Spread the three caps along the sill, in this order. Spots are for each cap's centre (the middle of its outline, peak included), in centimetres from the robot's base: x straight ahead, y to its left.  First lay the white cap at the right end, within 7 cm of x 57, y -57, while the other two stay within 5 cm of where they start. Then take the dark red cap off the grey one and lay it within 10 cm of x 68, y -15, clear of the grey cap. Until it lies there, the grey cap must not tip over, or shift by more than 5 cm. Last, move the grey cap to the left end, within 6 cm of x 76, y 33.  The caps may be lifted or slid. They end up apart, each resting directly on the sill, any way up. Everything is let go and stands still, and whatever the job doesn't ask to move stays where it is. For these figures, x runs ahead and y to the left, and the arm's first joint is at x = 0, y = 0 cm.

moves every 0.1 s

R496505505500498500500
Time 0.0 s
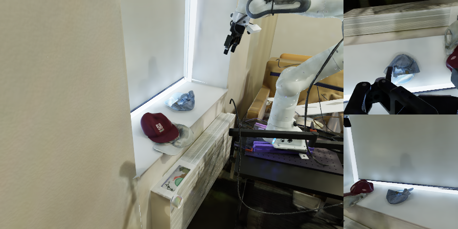C528 R580578576479597510439495421088e686527494

R492511510500497499500
R482524523501493498500
R473535534501489497500
R464547545501486496500
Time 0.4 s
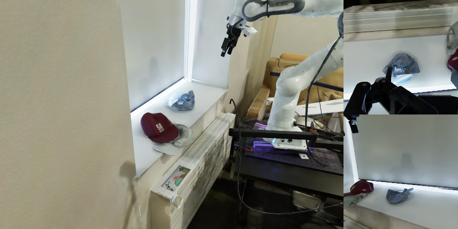C528 R576584581480598509443496418088e682523498

R459554552501484495500
R456557557501483494500
R455556560502482494500
R453554562502482494500
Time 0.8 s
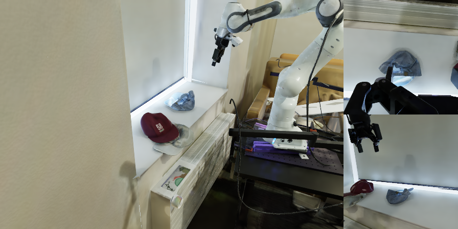C528 R565601595483598507456498410088e665516512

R452553562501482495500
R451553561501482495500
R450553562501482495500
R450554562501482496500
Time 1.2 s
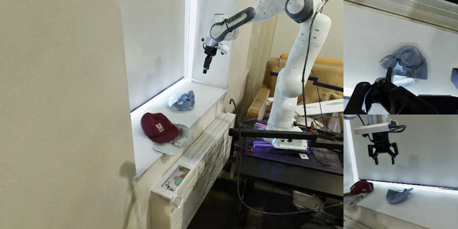C528 R554617610486599504471500404088e641514525

R449554563501481496500
R450556563501482496500
R450558563501482496500
R455560558501484496500
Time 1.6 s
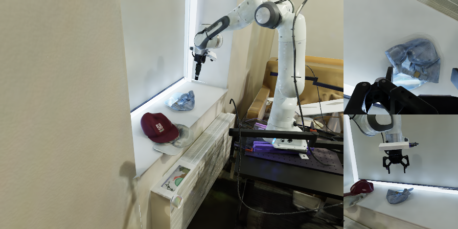C528 R541633625490599502487500401088e616521536

R460561551501486497500
R469552537500490499500
R477541525500493500500
R484522516500496502500
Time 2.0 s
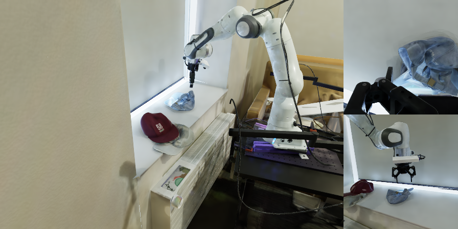C528 R535650635494600501496501400088e601532545

R488507510500497502500
R491498506500498503500
R493495504500498503500
R494496503500498503500
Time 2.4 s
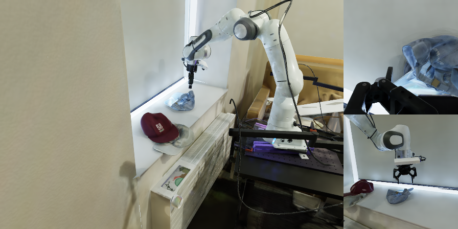C528 R533651636494600502497501400088e599534546

R495497502500498503500
R496498501
R498499501
hold
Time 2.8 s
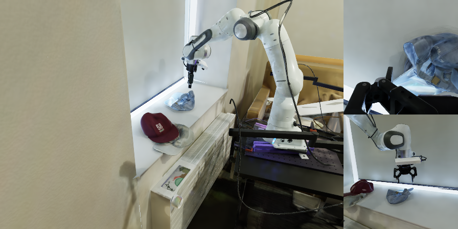C528 R532650637492600501498501400088e599534547

hold
hold
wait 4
R501509499
R502518499499499500500
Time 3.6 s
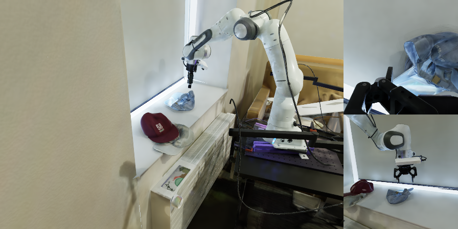C528 R532651637491600501499501400088e599535547

R502529500
R502535501
R501535503500499499500
R500531503
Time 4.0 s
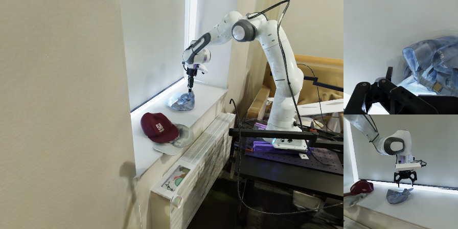C528 R533659636491600500499500400088e597537549

R499526503
R498520503
R498517503
R497514503
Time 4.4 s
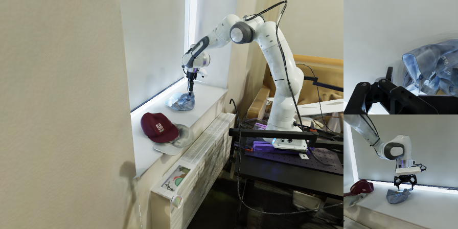C528 R533664636491600500500500400088e596540550

R497511504
R497511504
R497512504
R497513504
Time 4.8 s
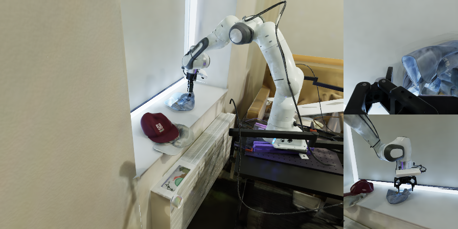C528 R532666636491600500500500400088e595540551

R497511504
R497509505
R497506505
R497505505
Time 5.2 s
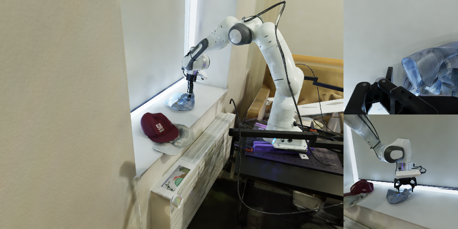C528 R532668636491600501500500400088e594541551

R497504505
R497504504
R498504504
R498504503
R499502501
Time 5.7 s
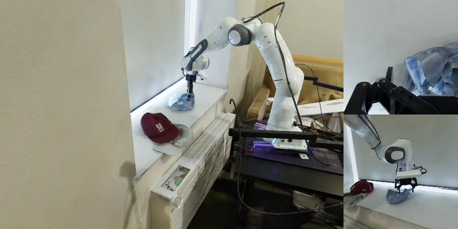C528 R532669637491600501500501400088e594542552

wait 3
R501499499
R501499499
R501499499
R501499499
R501499499
R501499499
R501499499
R501499498
R501499498
R501499498
R501499498
R501499498
R501499498
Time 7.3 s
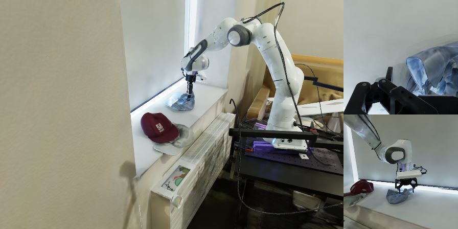C528 R532669637491600501500501400088e593543552

R501499498500500500460
R501499498500500500460
R501499498500500500460
R501499498500500500460
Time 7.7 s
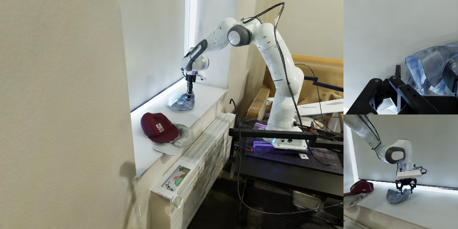C528 R532669637491600501500501400061e594543552

R501499498500500500460
R501500499500500500460
R502502499500500500460
R502503499500500499460
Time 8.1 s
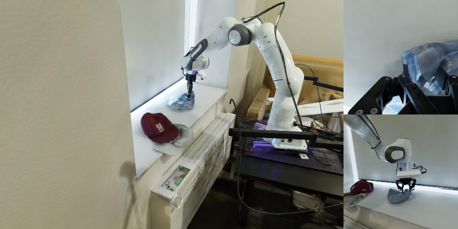C528 R531668637491600501500501400045e594542552

R501503499500500499460
R501503500500500499460
R501503500500500499460
R501503500500500499460
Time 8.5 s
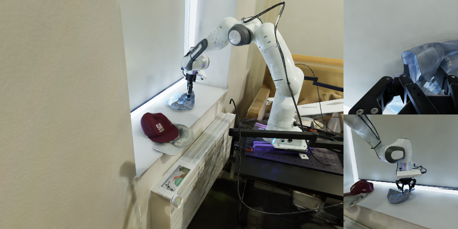C528 R531668637491600501500501400043e594542552

R501503500
R501503500
R501503500
R501503500
R501499500
R501496500
R501488500
R501480500
R501474500
R500469502
R499471503
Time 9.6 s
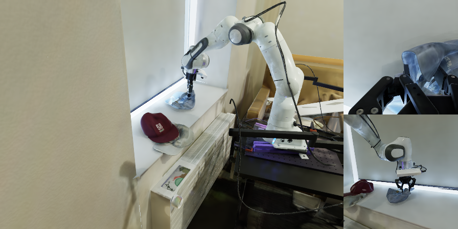C528 R532665636492600500501500400043e595541551

R499476503
R500481503
R500485503
R500487503
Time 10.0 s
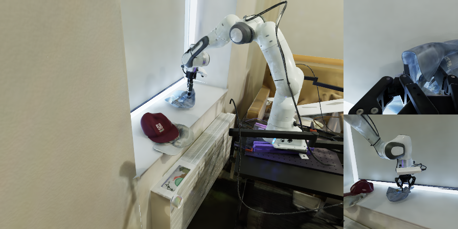C528 R532663636492600499501500400043e596540551

R500486504
R499487503
R499490502
R500494501
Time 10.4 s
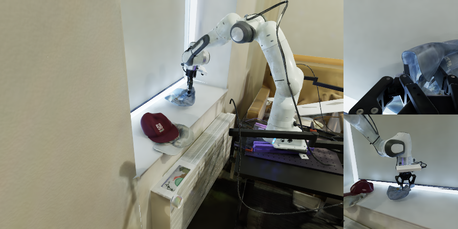C528 R532660637492600501500501400043e596539550

R500499500
R501502500
R500503500
R500503500
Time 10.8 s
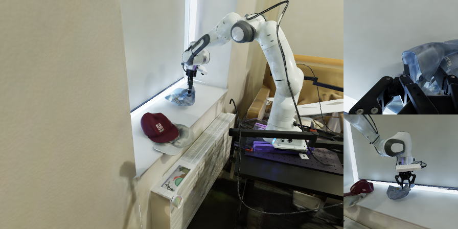C528 R532660637492600501500501400043e597538550

R499502501
R499501501
R499501502
R499501502
R499501502
R499501502
R499501502
R499501502
R499501502
R499501502
R499501502
R499501502
R504501509500502500490
R510500516501505500490
R521500531501510500490
R530499543501515500490
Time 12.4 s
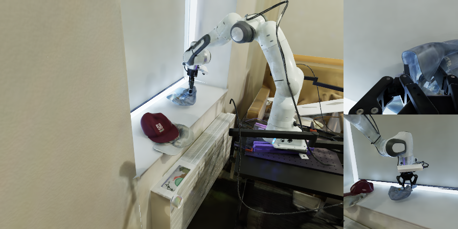C528 R536660641493600502495501400043e597539551

R535499551500518500490
R537499553500520500490
R536500552499520500490
R534500550498520500490
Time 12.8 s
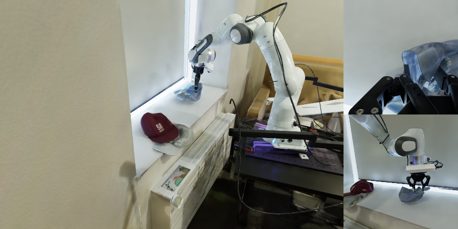C528 R549659657495600506476504403043e599541557

R532500549498520501490
R531500549498521501490
R531500549498521501490
R531500550499521501490
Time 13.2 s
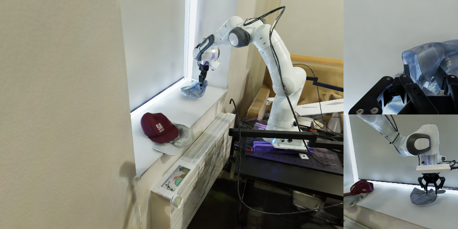C528 R561659672497600507457505410043e600546563

R530500550499520502490
R530501551499520502490
R527505546499518502490
R524508543499517502490
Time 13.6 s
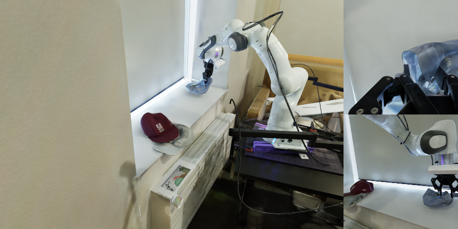C528 R573658686498600510441507420043e603552570

R513517530498512502490
R504524518498508502490
R496524508498504502490
R492521503498502502490
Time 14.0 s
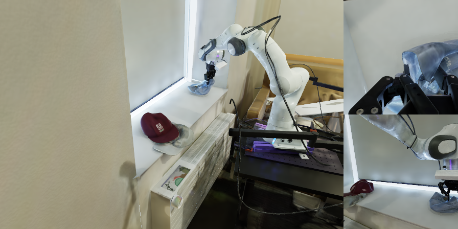C528 R577664691500600509435507424043e603559575

R491513502498501503490
R492505502499501503490
R493501502499501504490
R494501501499501504490
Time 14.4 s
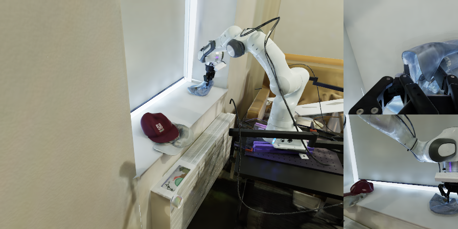C528 R577666692500600509435507424043e603561576

R494501501499502504490
R494501501499501504490
R495501501499501503490
R497501500
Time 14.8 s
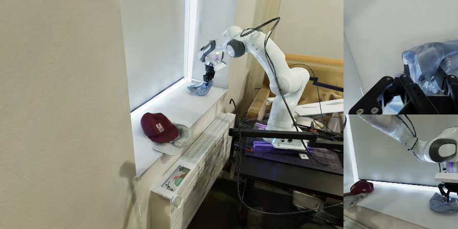C528 R575666692498600509434505425043e603561576

R498501500
hold
hold
hold
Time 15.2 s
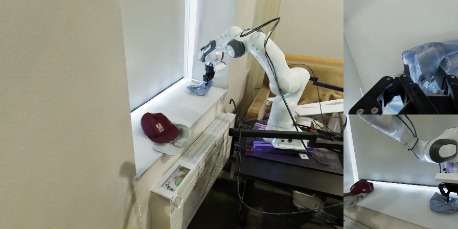C528 R575667692497600509434505425043e603561576

hold
hold
hold
hold
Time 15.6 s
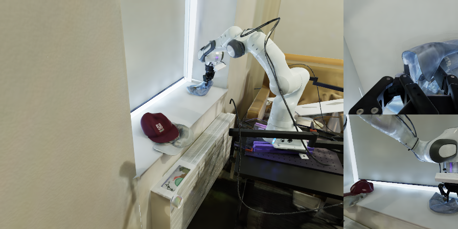C528 R575667692497600508434504425042e603561576

hold
R501500500500500500540
R501500500500500500540
R501500500500500500540
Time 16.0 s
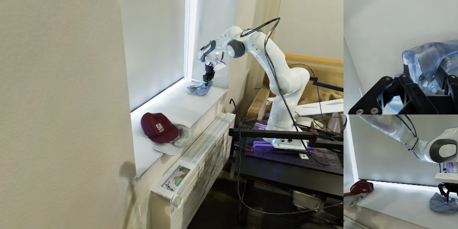C528 R575667692497600508434504425048e603561576

R501500500500500500540
R501500499500500500535
R500500499500500500526
R500500499500500500518
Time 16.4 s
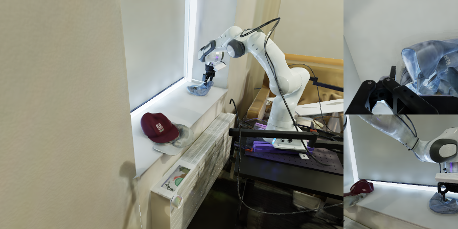C528 R575667692497600508434504425083e603561576

R500500499500500500509
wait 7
R501492498
R501483498
R501464496
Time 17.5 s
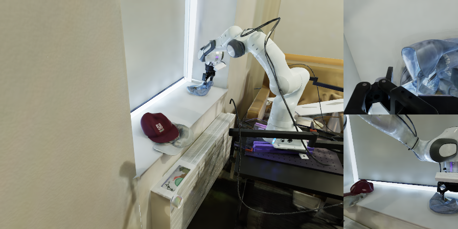C528 R575665692497600508434504425087e604560576

R503446494
R502437485
R501435476
R496453455499499498500
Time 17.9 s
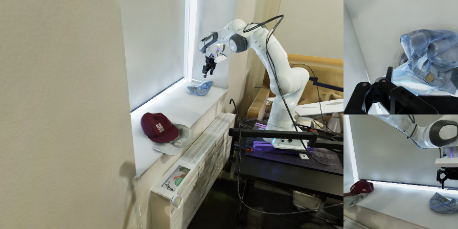C528 R573649691495599509434503425087e605552572

R491471437
R486489420499500498500
R484498411
R484501408502501500500
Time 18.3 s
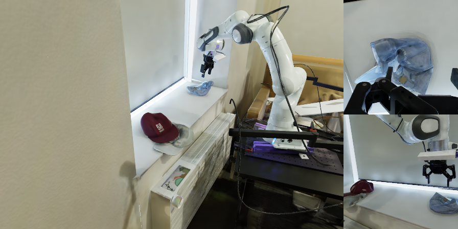C528 R566645672495600506436502423087e605540560

R485501406
R486499406502501501500
R487498407503501502500
R486497409503501502500
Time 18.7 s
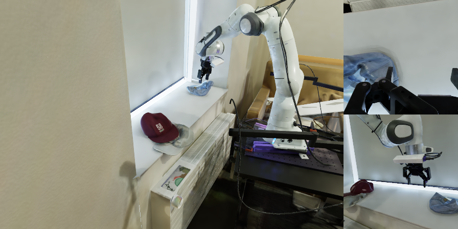C528 R558647646494600506437501423087e608528546

R486497411503501502500
R485496412503501503500
R483496414503501503500
R482496414503501504500
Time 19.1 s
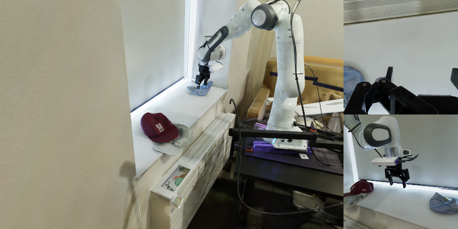C528 R552648620494600506437501422087e616521535

R480496415503500504500
R479495416503500504500
R479495417503500504500
R478495418503501505500
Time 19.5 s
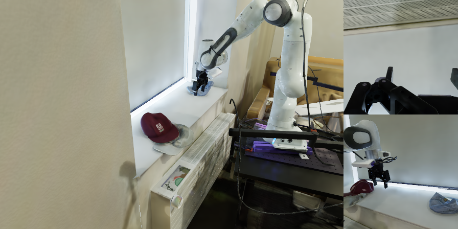C528 R544649595492600506439500421087e623517528

R477496418503501505500
R477496419503501505500
R476496419503501505500
R476497420503501505500
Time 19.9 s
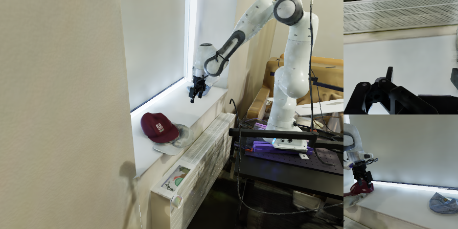C528 R537650569490599507439500421087e627515523

R475497421503501505500
R476499421502501505500
R476501422502501505500
R477504422502501505500
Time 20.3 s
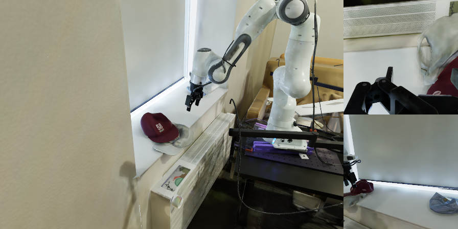C528 R530651544488599508440499420087e627514519

R477507422502501504500
R478511426501501503500
R479514431501502503500
R480514447501502503500
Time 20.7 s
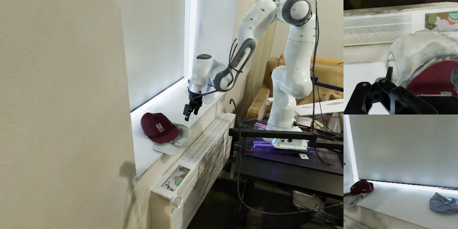C528 R526653521487599508441499420087e624515515

R481512461501502503500
R484507479501502503500
R486504491501502503500
R488501498501501503500
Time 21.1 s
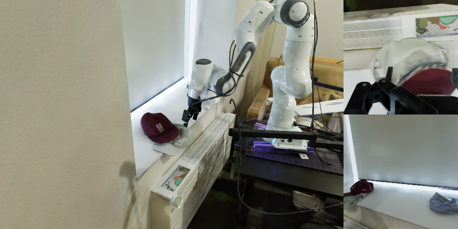C528 R525656514487599508440499420087e621516514

R489500500
R489499500
R490499500
R491500500
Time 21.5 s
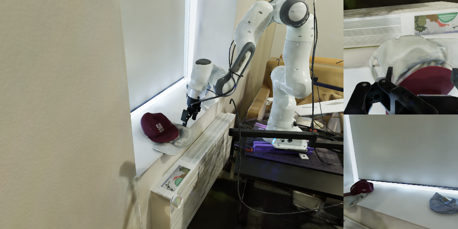C528 R523655514485599509440498420087e620516514

R494501500
R497501500
hold
hold
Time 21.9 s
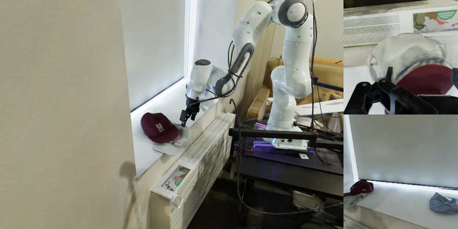C528 R522656513485598509440498420087e619516514

hold
hold
R505506499
R509512498500498499500
R519527494501496499500
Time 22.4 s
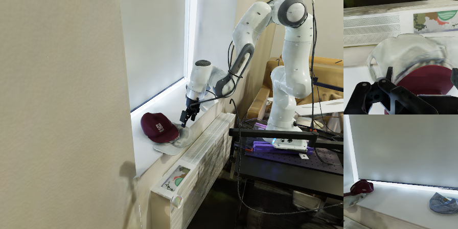C528 R522657513485598510440498420087e618517513

R528539492501494499500
R532547490501493499500
R532550490500493499500
R524546493500495499500
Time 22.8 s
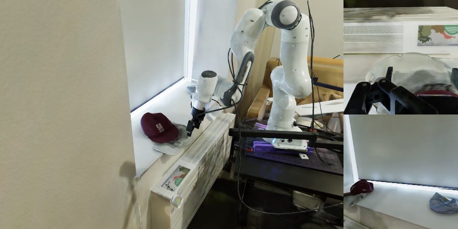C528 R530670511484598510446500416087e611519513

R517543495500497499500
R508539497
R502537499
R493528502
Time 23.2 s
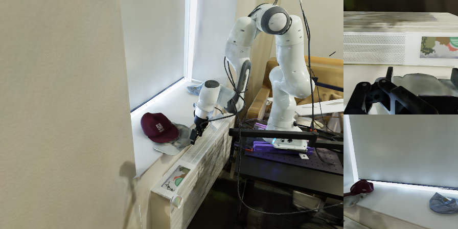C528 R534681510485598509448500415087e602524511

R486520505
R481511507
R480504508
R481500509
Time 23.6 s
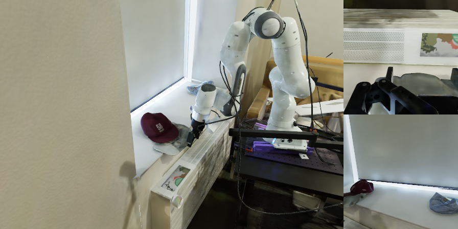C528 R529685511484598510448500415087e597528510

R483499509
R486498508
R488497507
R490497507
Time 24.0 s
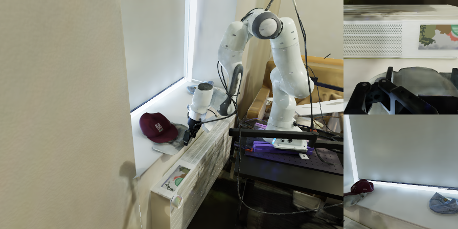C528 R525684513483598509447498415087e596528512

R490496507501498497500
R490496508501498497500
R490496508501498497500
R490496508
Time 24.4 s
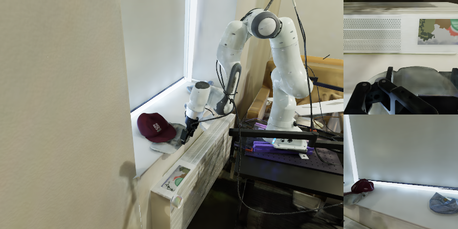C528 R521683514483598509447498415087e595529514

R491496508
R494497506
R497499504
R500500503
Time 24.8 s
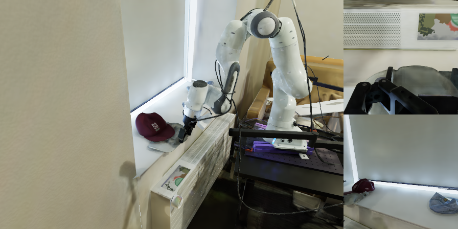C528 R519682515483598509447498415087e595529515

R502501502501499497500
R503501502
R503500502
R502500502
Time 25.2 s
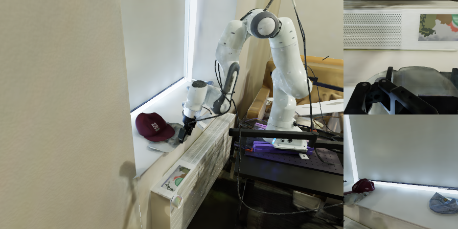C528 R519682515484598509447500415087e595529515

hold
hold
hold
hold
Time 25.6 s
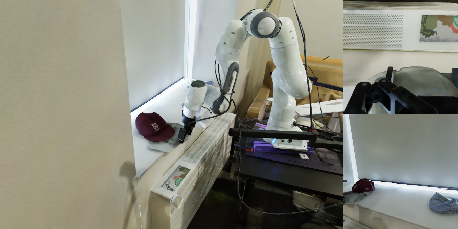C528 R519682516485598510448501415087e595529515

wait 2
R505493497
R510487495
R512476493501492500500
R513465493501485499500
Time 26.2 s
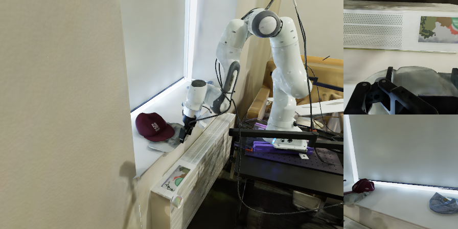C528 R520680514485598509451501413087e597527515

R510455495503474498500
R506448499504466497500
R500448501505461497500
R497452501505458496500
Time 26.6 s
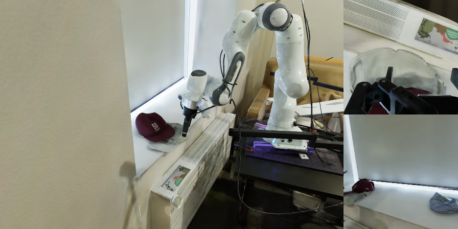C528 R519667513486599507483505402087e607522517

R492459501505457496500
R487465500505457496500
R480472500505456497500
R475476499505456497500
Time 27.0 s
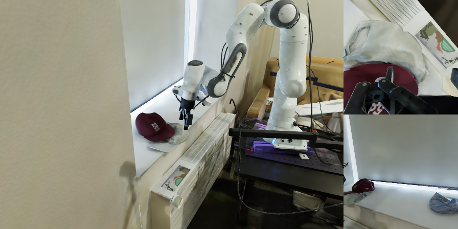C528 R515657513487599506528510404087e612519517

R472481499505456497500
R469483499505457496500
R466486499504457496500
R464489498503457496500
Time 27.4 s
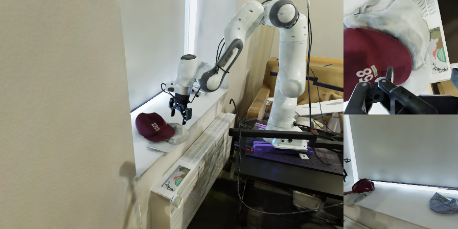C528 R508651513489599506567512427087e611519518

R462492498503456497500
R461493499503456497500
R461496500503456497500
R460497501503457497500
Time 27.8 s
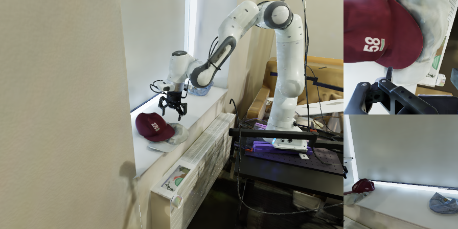C528 R499647512490599504593511465087e607522520

R458500504503457497500
R456502506503456497500
R457505508504458498500
R458508508503461498500
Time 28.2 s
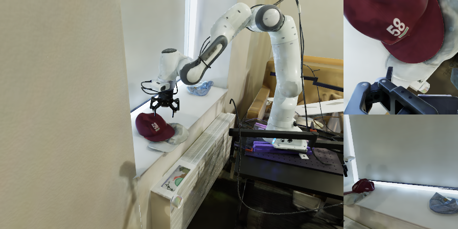C528 R489646513492600503599508508087e600526524

R464509507503470499500
R470509506502477499500
R479508505502486500500
R486506504502493500500
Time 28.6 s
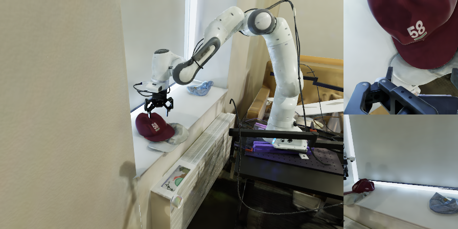C528 R483647515493600502595506531087e595531527

R490505503502497501500
R493504503
R494504503
R494504503
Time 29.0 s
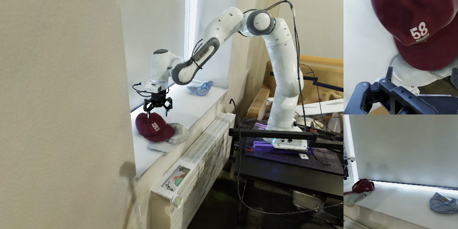C528 R482647515493600502594506533087e594531527

R495504503
R496503501
R497502500
R498501500
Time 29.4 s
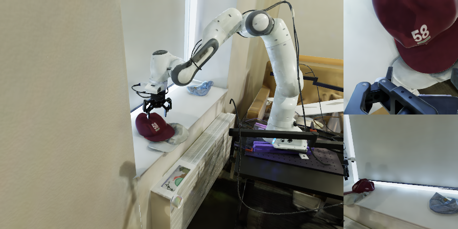C528 R481648515492600503594506534087e593532528

hold
hold
hold
hold
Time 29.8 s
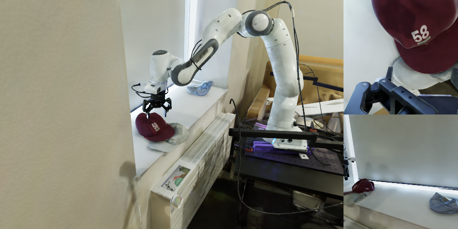C528 R481648516492600503594506533087e593532528

hold
R499507499
R499515499500501500500
R499529499500502500500
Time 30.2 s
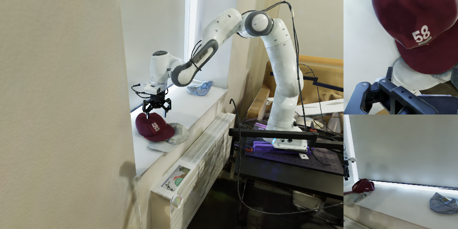C528 R480650515492600503595507532087e592533528

R499541500500503500500
R499545500
R499544501
R499539502500502500500
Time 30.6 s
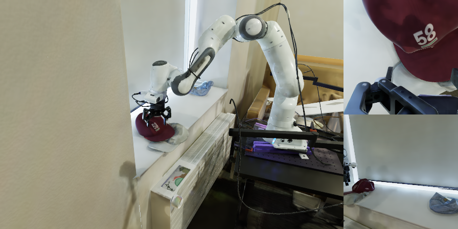C528 R480662515492600503595507530087e587538530

R499534503
R496526510
R493519515
R490511520501501500500
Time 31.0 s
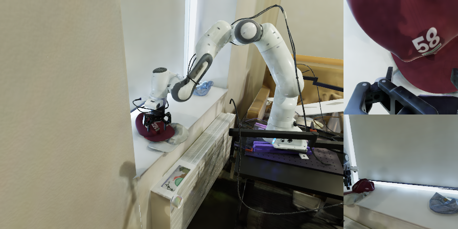C528 R480670517492600502596507528087e584542531

R488506523
R488502525501501500500
R489502526
R491502526500500499500
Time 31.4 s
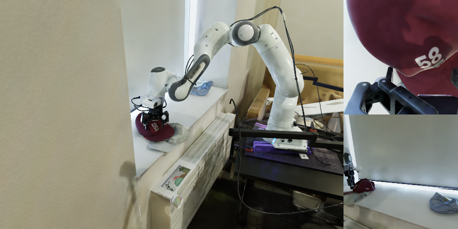C528 R476670523491600503597508525087e583544532

R493502525
R497502519
R500503512
R502503507500498497500
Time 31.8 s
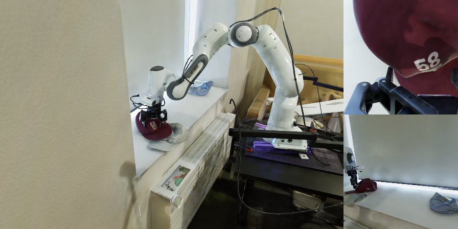C528 R474670527490599503597509524087e582545534

R504502504500497497500
R504502504500497497500
R504501504500497497500
R504501503
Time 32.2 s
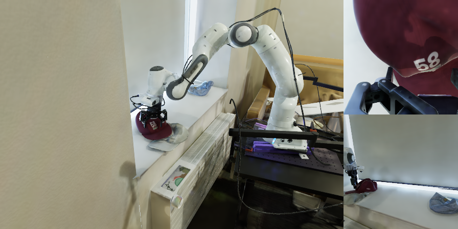C528 R474671528491600503596508525087e582545534

R503501502
R502501501
hold
hold
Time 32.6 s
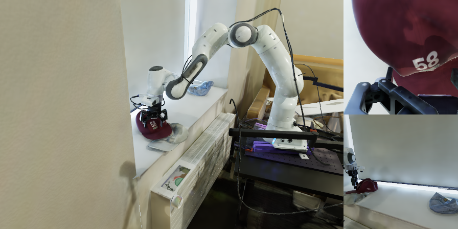C528 R475671529492600503596507526087e582546534

hold
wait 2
R497500506500503500500
R493500512500506501500
R489501520500509501500
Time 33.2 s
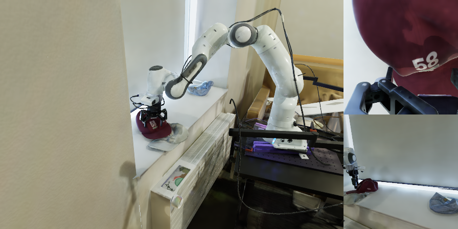C528 R474671530492600502597507524087e582546535

R487502525500511501500
R485503529499515500500
R484503532499517500500
R484503534499519501500
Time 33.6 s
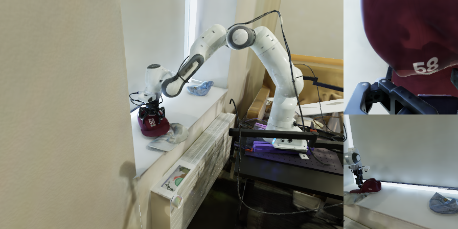C528 R471671539492600503599507513087e580549536

R484503535499521501500
R486503536498522501500
R487503538498523501500
R489503540498524501500
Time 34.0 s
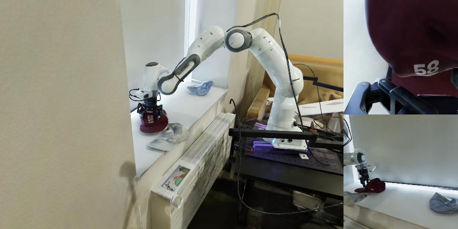C528 R468671550492600503599508494087e579552539

R491503541498525501500
R494504541498525501500
R496504541498524501500
R500504541498524501500
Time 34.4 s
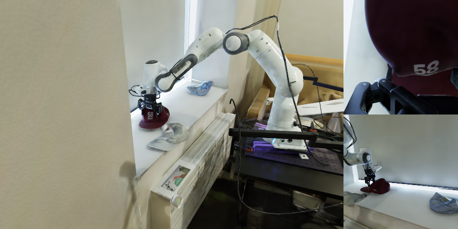C528 R466672563492600503596509473087e578555542

R502504542498523501500
R506503543498522500500
R509503544498520500500
R513503544498518500500
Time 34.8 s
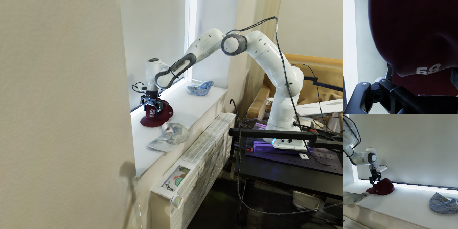C528 R469672576492600503589508455087e578557545

R516503544499517501500
R519503543499515501500
R521502541499513501500
R523502538499511501500
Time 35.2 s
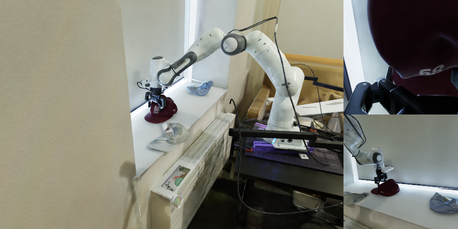C528 R474673589493600503583508445087e581558550

R524501536500510501500
R525501533500508501500
R526500530500506501500
R524499526500504501500
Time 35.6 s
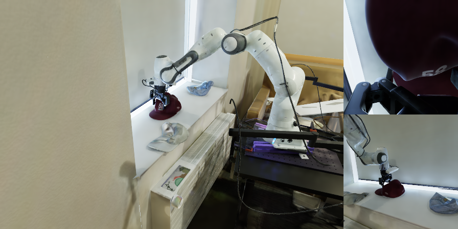C528 R480674600494600503579507439087e583558554

R523498523500503502500
R517497514
R511496506
R507495500
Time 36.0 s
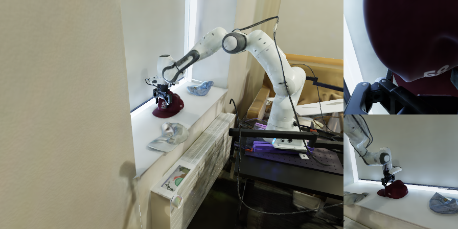C528 R484674605494600502578506438087e585557556

R505495497
R504495497
R504495497
R505496497
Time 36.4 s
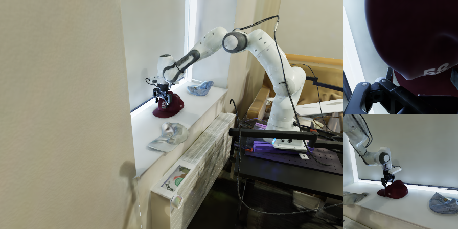C528 R484673605492600503578508438087e585556556

R506498497
R505500498
R503501499
R500502499
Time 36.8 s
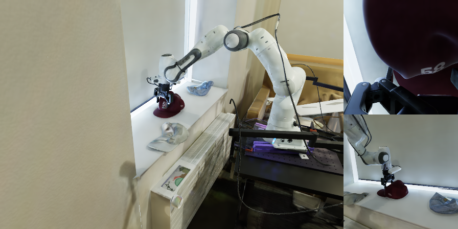C528 R486673604492600503578508438087e586554555

R498502499
R498502499
R498501500
R498501501
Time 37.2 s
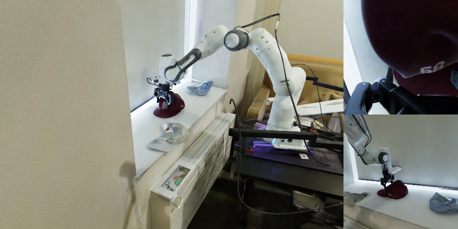C528 R486673604492600503578508438087e587554555

R498501501
R498501501
R498501501
R498501501
R498501501
R498501501
R498501501
R498501501
R498501502
R498501501
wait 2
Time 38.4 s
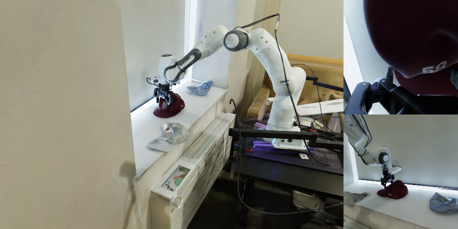C528 R485673604491600503578508438087e586554556

hold
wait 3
R498492496
R495485492
R491469482500499499500
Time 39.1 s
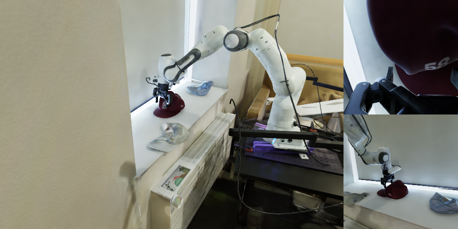C528 R483672603490600502578509438087e586554555

R489455472
R501451456500494498500
R513452444500490497500
R534463432499485497500
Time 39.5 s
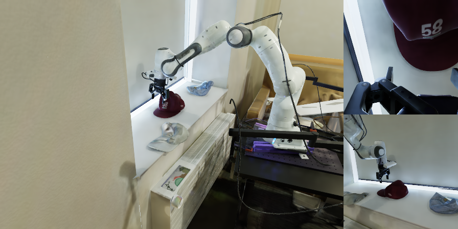C528 R479660592490599501581509442087e588548551

R551474425498481497500
R562480422498478497500
R566482421498477499500
R567482422498477501500
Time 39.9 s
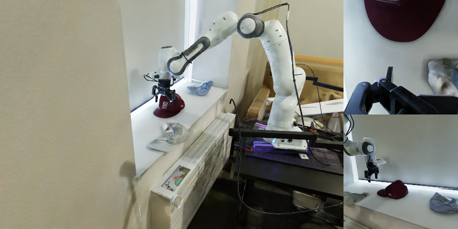C528 R489655568493600496591504458087e596535543

R568482424498477502500
R568483425498477502500
R567484427498478503500
R561493435499480503500
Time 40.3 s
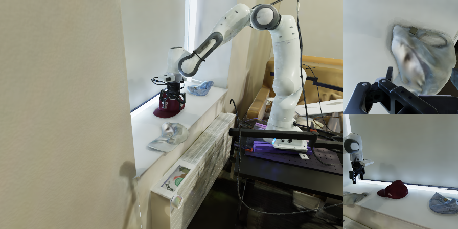C528 R503651543494599489598503478087e606525534

R555501443500482504500
R541511464501487503500
R529518480501491503500
R518514495501495503500
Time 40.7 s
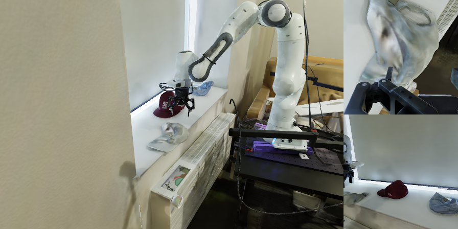C528 R513654530495599488599504490087e612520528

R510508501501496503500
R506503503500497503500
R504500504500498502500
R503500504500498502500
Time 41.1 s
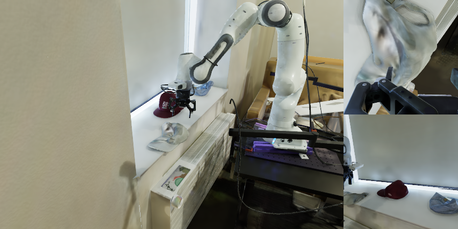C528 R514656530494599488600505491087e612520528

R503500504
R504500504
R504499503
R504498503
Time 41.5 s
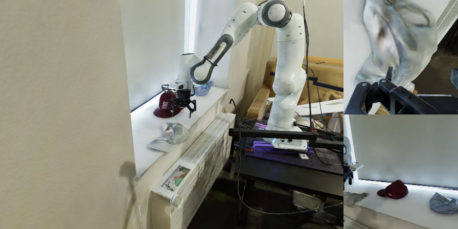C528 R515656530493599487600506493087e612520528

R502497502
R501497501
R501498500
hold
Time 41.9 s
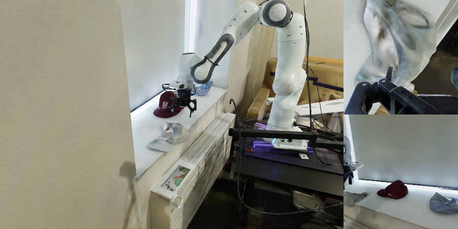C528 R515656531493599488600506493087e613520527

hold
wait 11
R499507499
R498515499
R498527498
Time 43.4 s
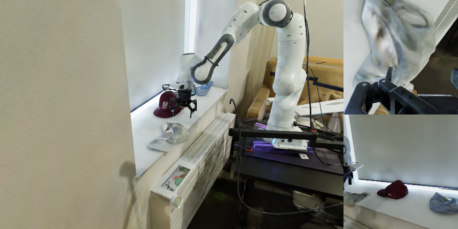C528 R515657530493599488600506493087e612520528

R497536499500499500500
R497532500
R496532500
R494528500
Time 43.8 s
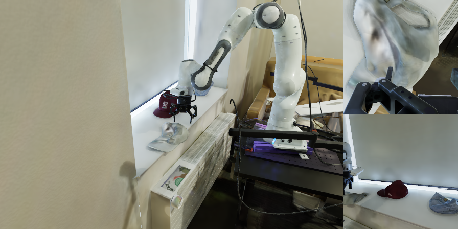C528 R516665530494599487600506495087e607523531

R493525500
R493523500
R492520500
R492517501
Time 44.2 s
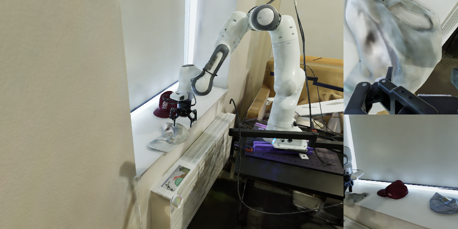C528 R516671529494599487600506495087e603526533

R492515501
R492512501
R492512501
R492512501
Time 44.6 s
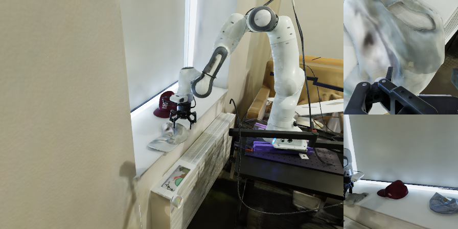C528 R516674529494599487600506495087e601528534

R492511501
R493509501
R493507501
R493505502
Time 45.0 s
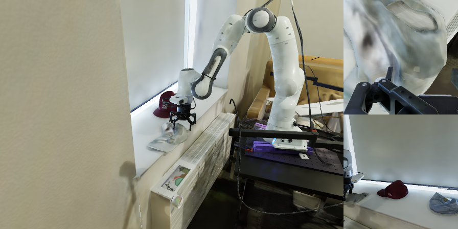C528 R515676528494599487600506495087e600529535

R493504502
R494503502
R494503502
R495503501
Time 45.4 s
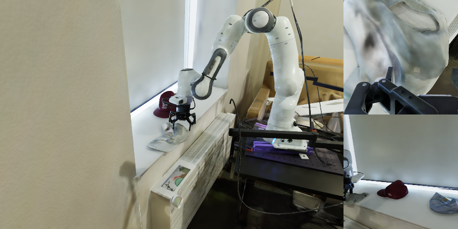C528 R515676529493599487600506494087e600529535

R496503501
R498502501
hold
hold
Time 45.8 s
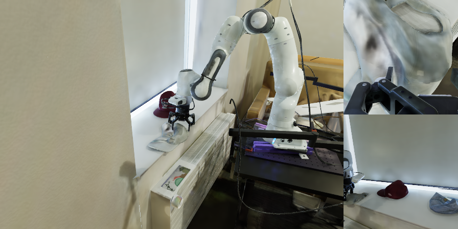C528 R514677529493599488600506494087e599530536

hold
hold
R501499500501500500460
R501499500501500500460
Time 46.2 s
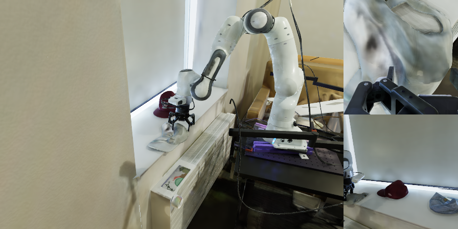C528 R514677529493599488600506494080e599530536

R501499500500500500460
R501499500500500500460
R502500499500500500460
R504503499500500500460
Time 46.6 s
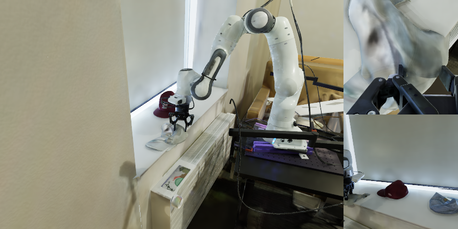C528 R513676529492599489600507494058e599529535

R504503499499500499460
R504503499499500499460
R504503499499500499460
R504503499499500499460
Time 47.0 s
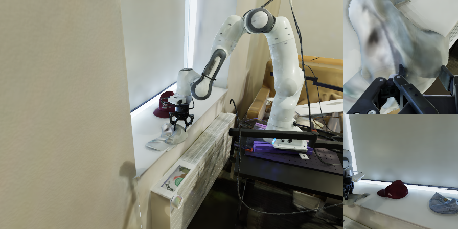C528 R513676529492599489600507494057e599529535

R504503499
R504503499
R504503499
R504503499
R504500499
R504496499
R504488499
R504481499
R504475498
R506471498
R507476498
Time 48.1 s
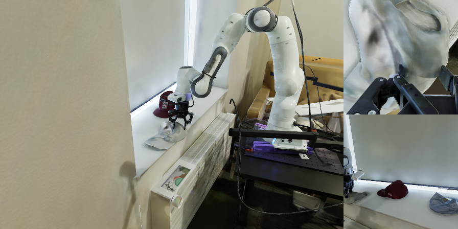C528 R512672529491599489599508494057e601528534

R509482499
R510489499
R510493498
R510494498
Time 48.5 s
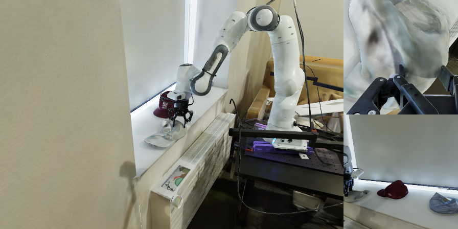C528 R511670529491599489599508493057e603526533

R510494497
R509494498
R506495500
R504496500
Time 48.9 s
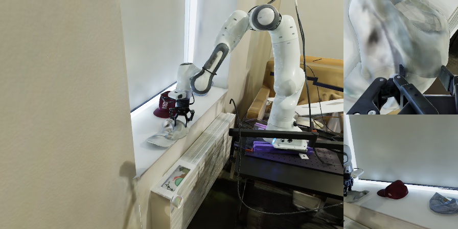C528 R514668529493599488600506493057e604526533

R502498500
hold
hold
hold
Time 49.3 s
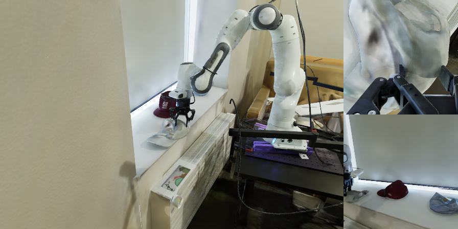C528 R514668529493599488600506494057e605525532

R498501500
R498501500
R498501500
R498501500
R498501500
R498501500
R498501500
R498501500
R498501500
R498501500
R498501500
R498501500
R491501496500504500490
R484501492501507500490
R470501483501515500490
R460501475501521499490
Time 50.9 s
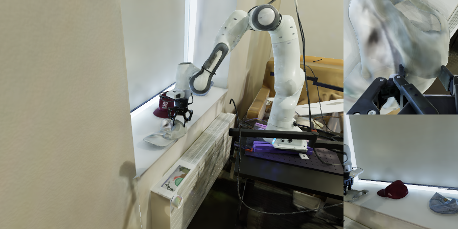C528 R510667526492599488599506486057e602526532

R451501471502524499490
R448502470502526498490
R447504471502527498490
R446505473502528497490
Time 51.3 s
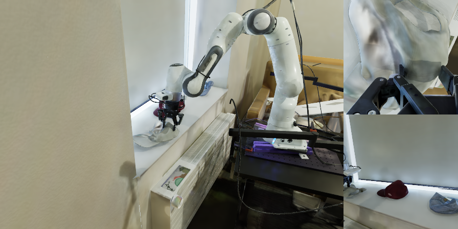C528 R495666516489599490593506463056e595530527

R446505475502528497490
R445505475502528498490
R445505475503528498490
R445505475503528498490
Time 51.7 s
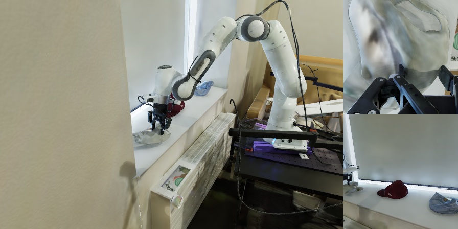C528 R480665507488599492579505439056e586537522

R444506475503528499490
R443506475503528499490
R443507475503528499490
R443507476503528500490
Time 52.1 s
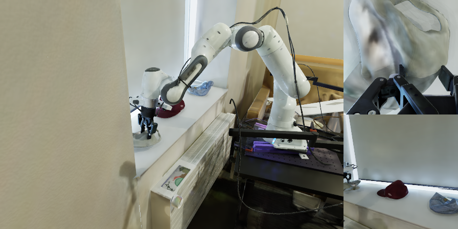C528 R465665497487599495560504420056e579546515

R448511479503525500490
R454516483503522500490
R468524491503515500490
R479530498503510500490
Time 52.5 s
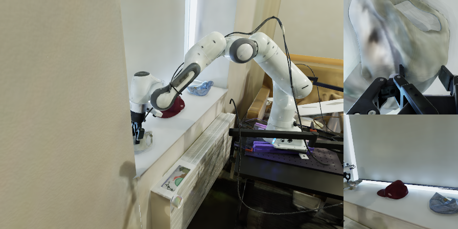C528 R454668491486599497545504411056e572556510

R489528503503506499490
R493523505503504499490
R495514505503503500490
R496507504503503500490
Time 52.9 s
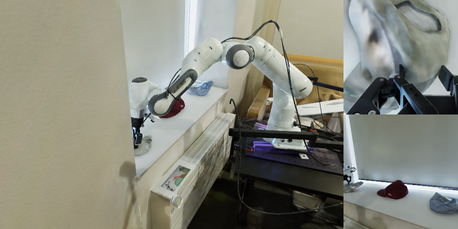C528 R452674491486599497543503410056e570561509

R497503504503503500490
R498502504503503500490
R499503504503502500490
R500504504504502500490
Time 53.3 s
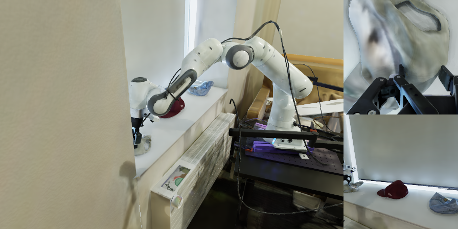C528 R452673491486599498542504409056e569562509

R501504503503502499490
R500503502503501499490
R500502501
hold
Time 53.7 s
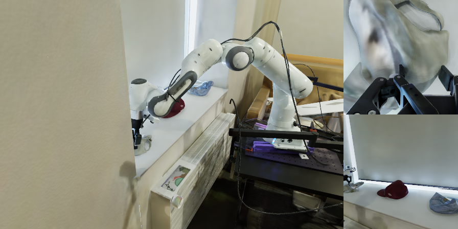C528 R452675492486599500541506409056e569563508

hold
hold
hold
hold
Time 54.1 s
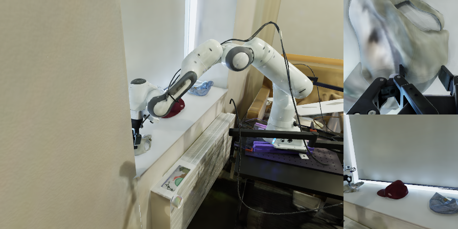C528 R451674492487599501541506409056e569563508

hold
R501500499500500500532
R501500499500500500532
R501500499500500500532
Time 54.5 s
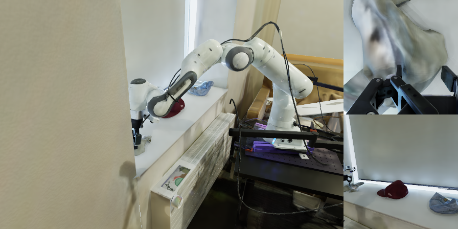C528 R452674492487599501541506409068e569563508

R501500499499500500524
R501500499499500500515
R501500499499500500506
hold
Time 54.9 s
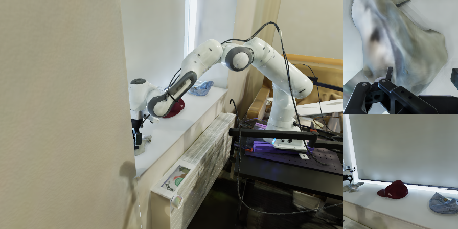C528 R452674492487599501541506409088e569562508

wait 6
R503492500
R505484500
R510466501
R516449501500500501500
R530435503500500503500
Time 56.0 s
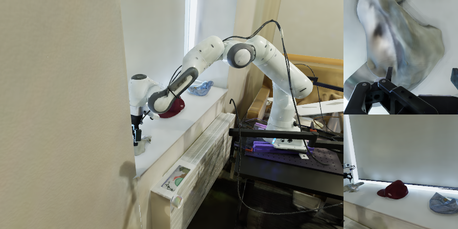C528 R451667492484599500541507409088e572557508

R542428505499500505500
R552429507499500507500
R557433509498501509500
R553449508498501508500
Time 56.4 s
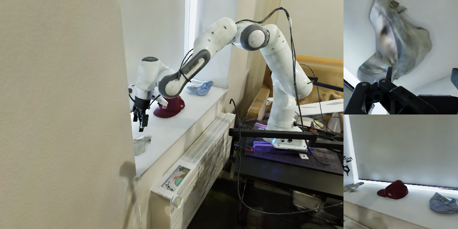C528 R460647493478597500541509409088e583540510

R546462507498501507500
R533478505499501505500
R521490503499501503500
R512496502
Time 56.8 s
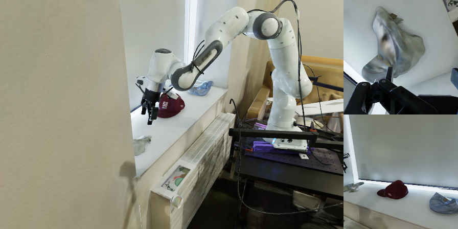C528 R469640494474597500541511409088e593530511

R505498501
R502498501
R500497501
R500496501
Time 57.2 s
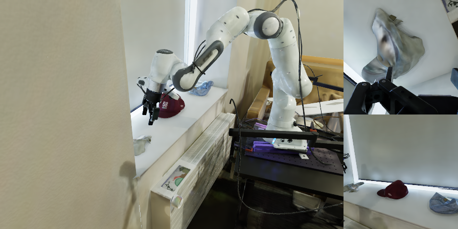C528 R470640494474596499540511409088e594530511

R501496501
R501497500
hold
hold
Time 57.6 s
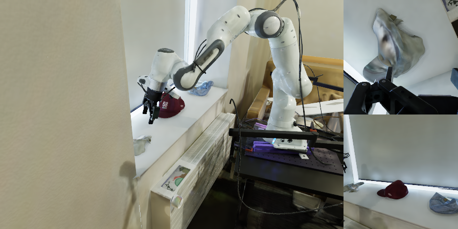C528 R470639494473596499540510409088e595529511

hold
hold
hold
hold
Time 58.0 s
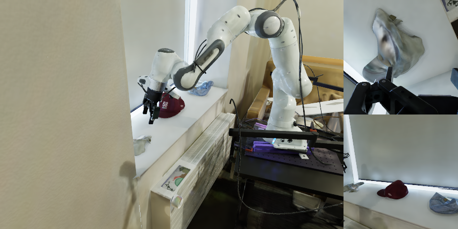C528 R470639494473596499540510409088e595529511

hold
hold
hold
hold
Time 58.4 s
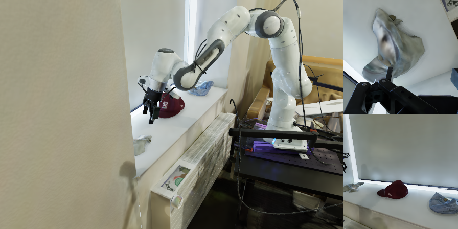C528 R470639494473596499540510409088e595529511

hold
hold
hold
hold
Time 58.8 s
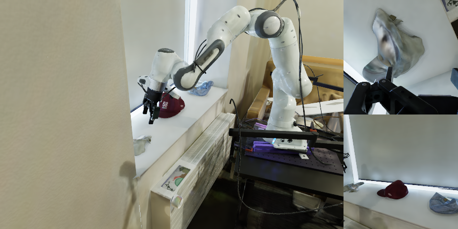C528 R470639494473596499540510409088e595529511

hold
hold
hold
hold
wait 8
done
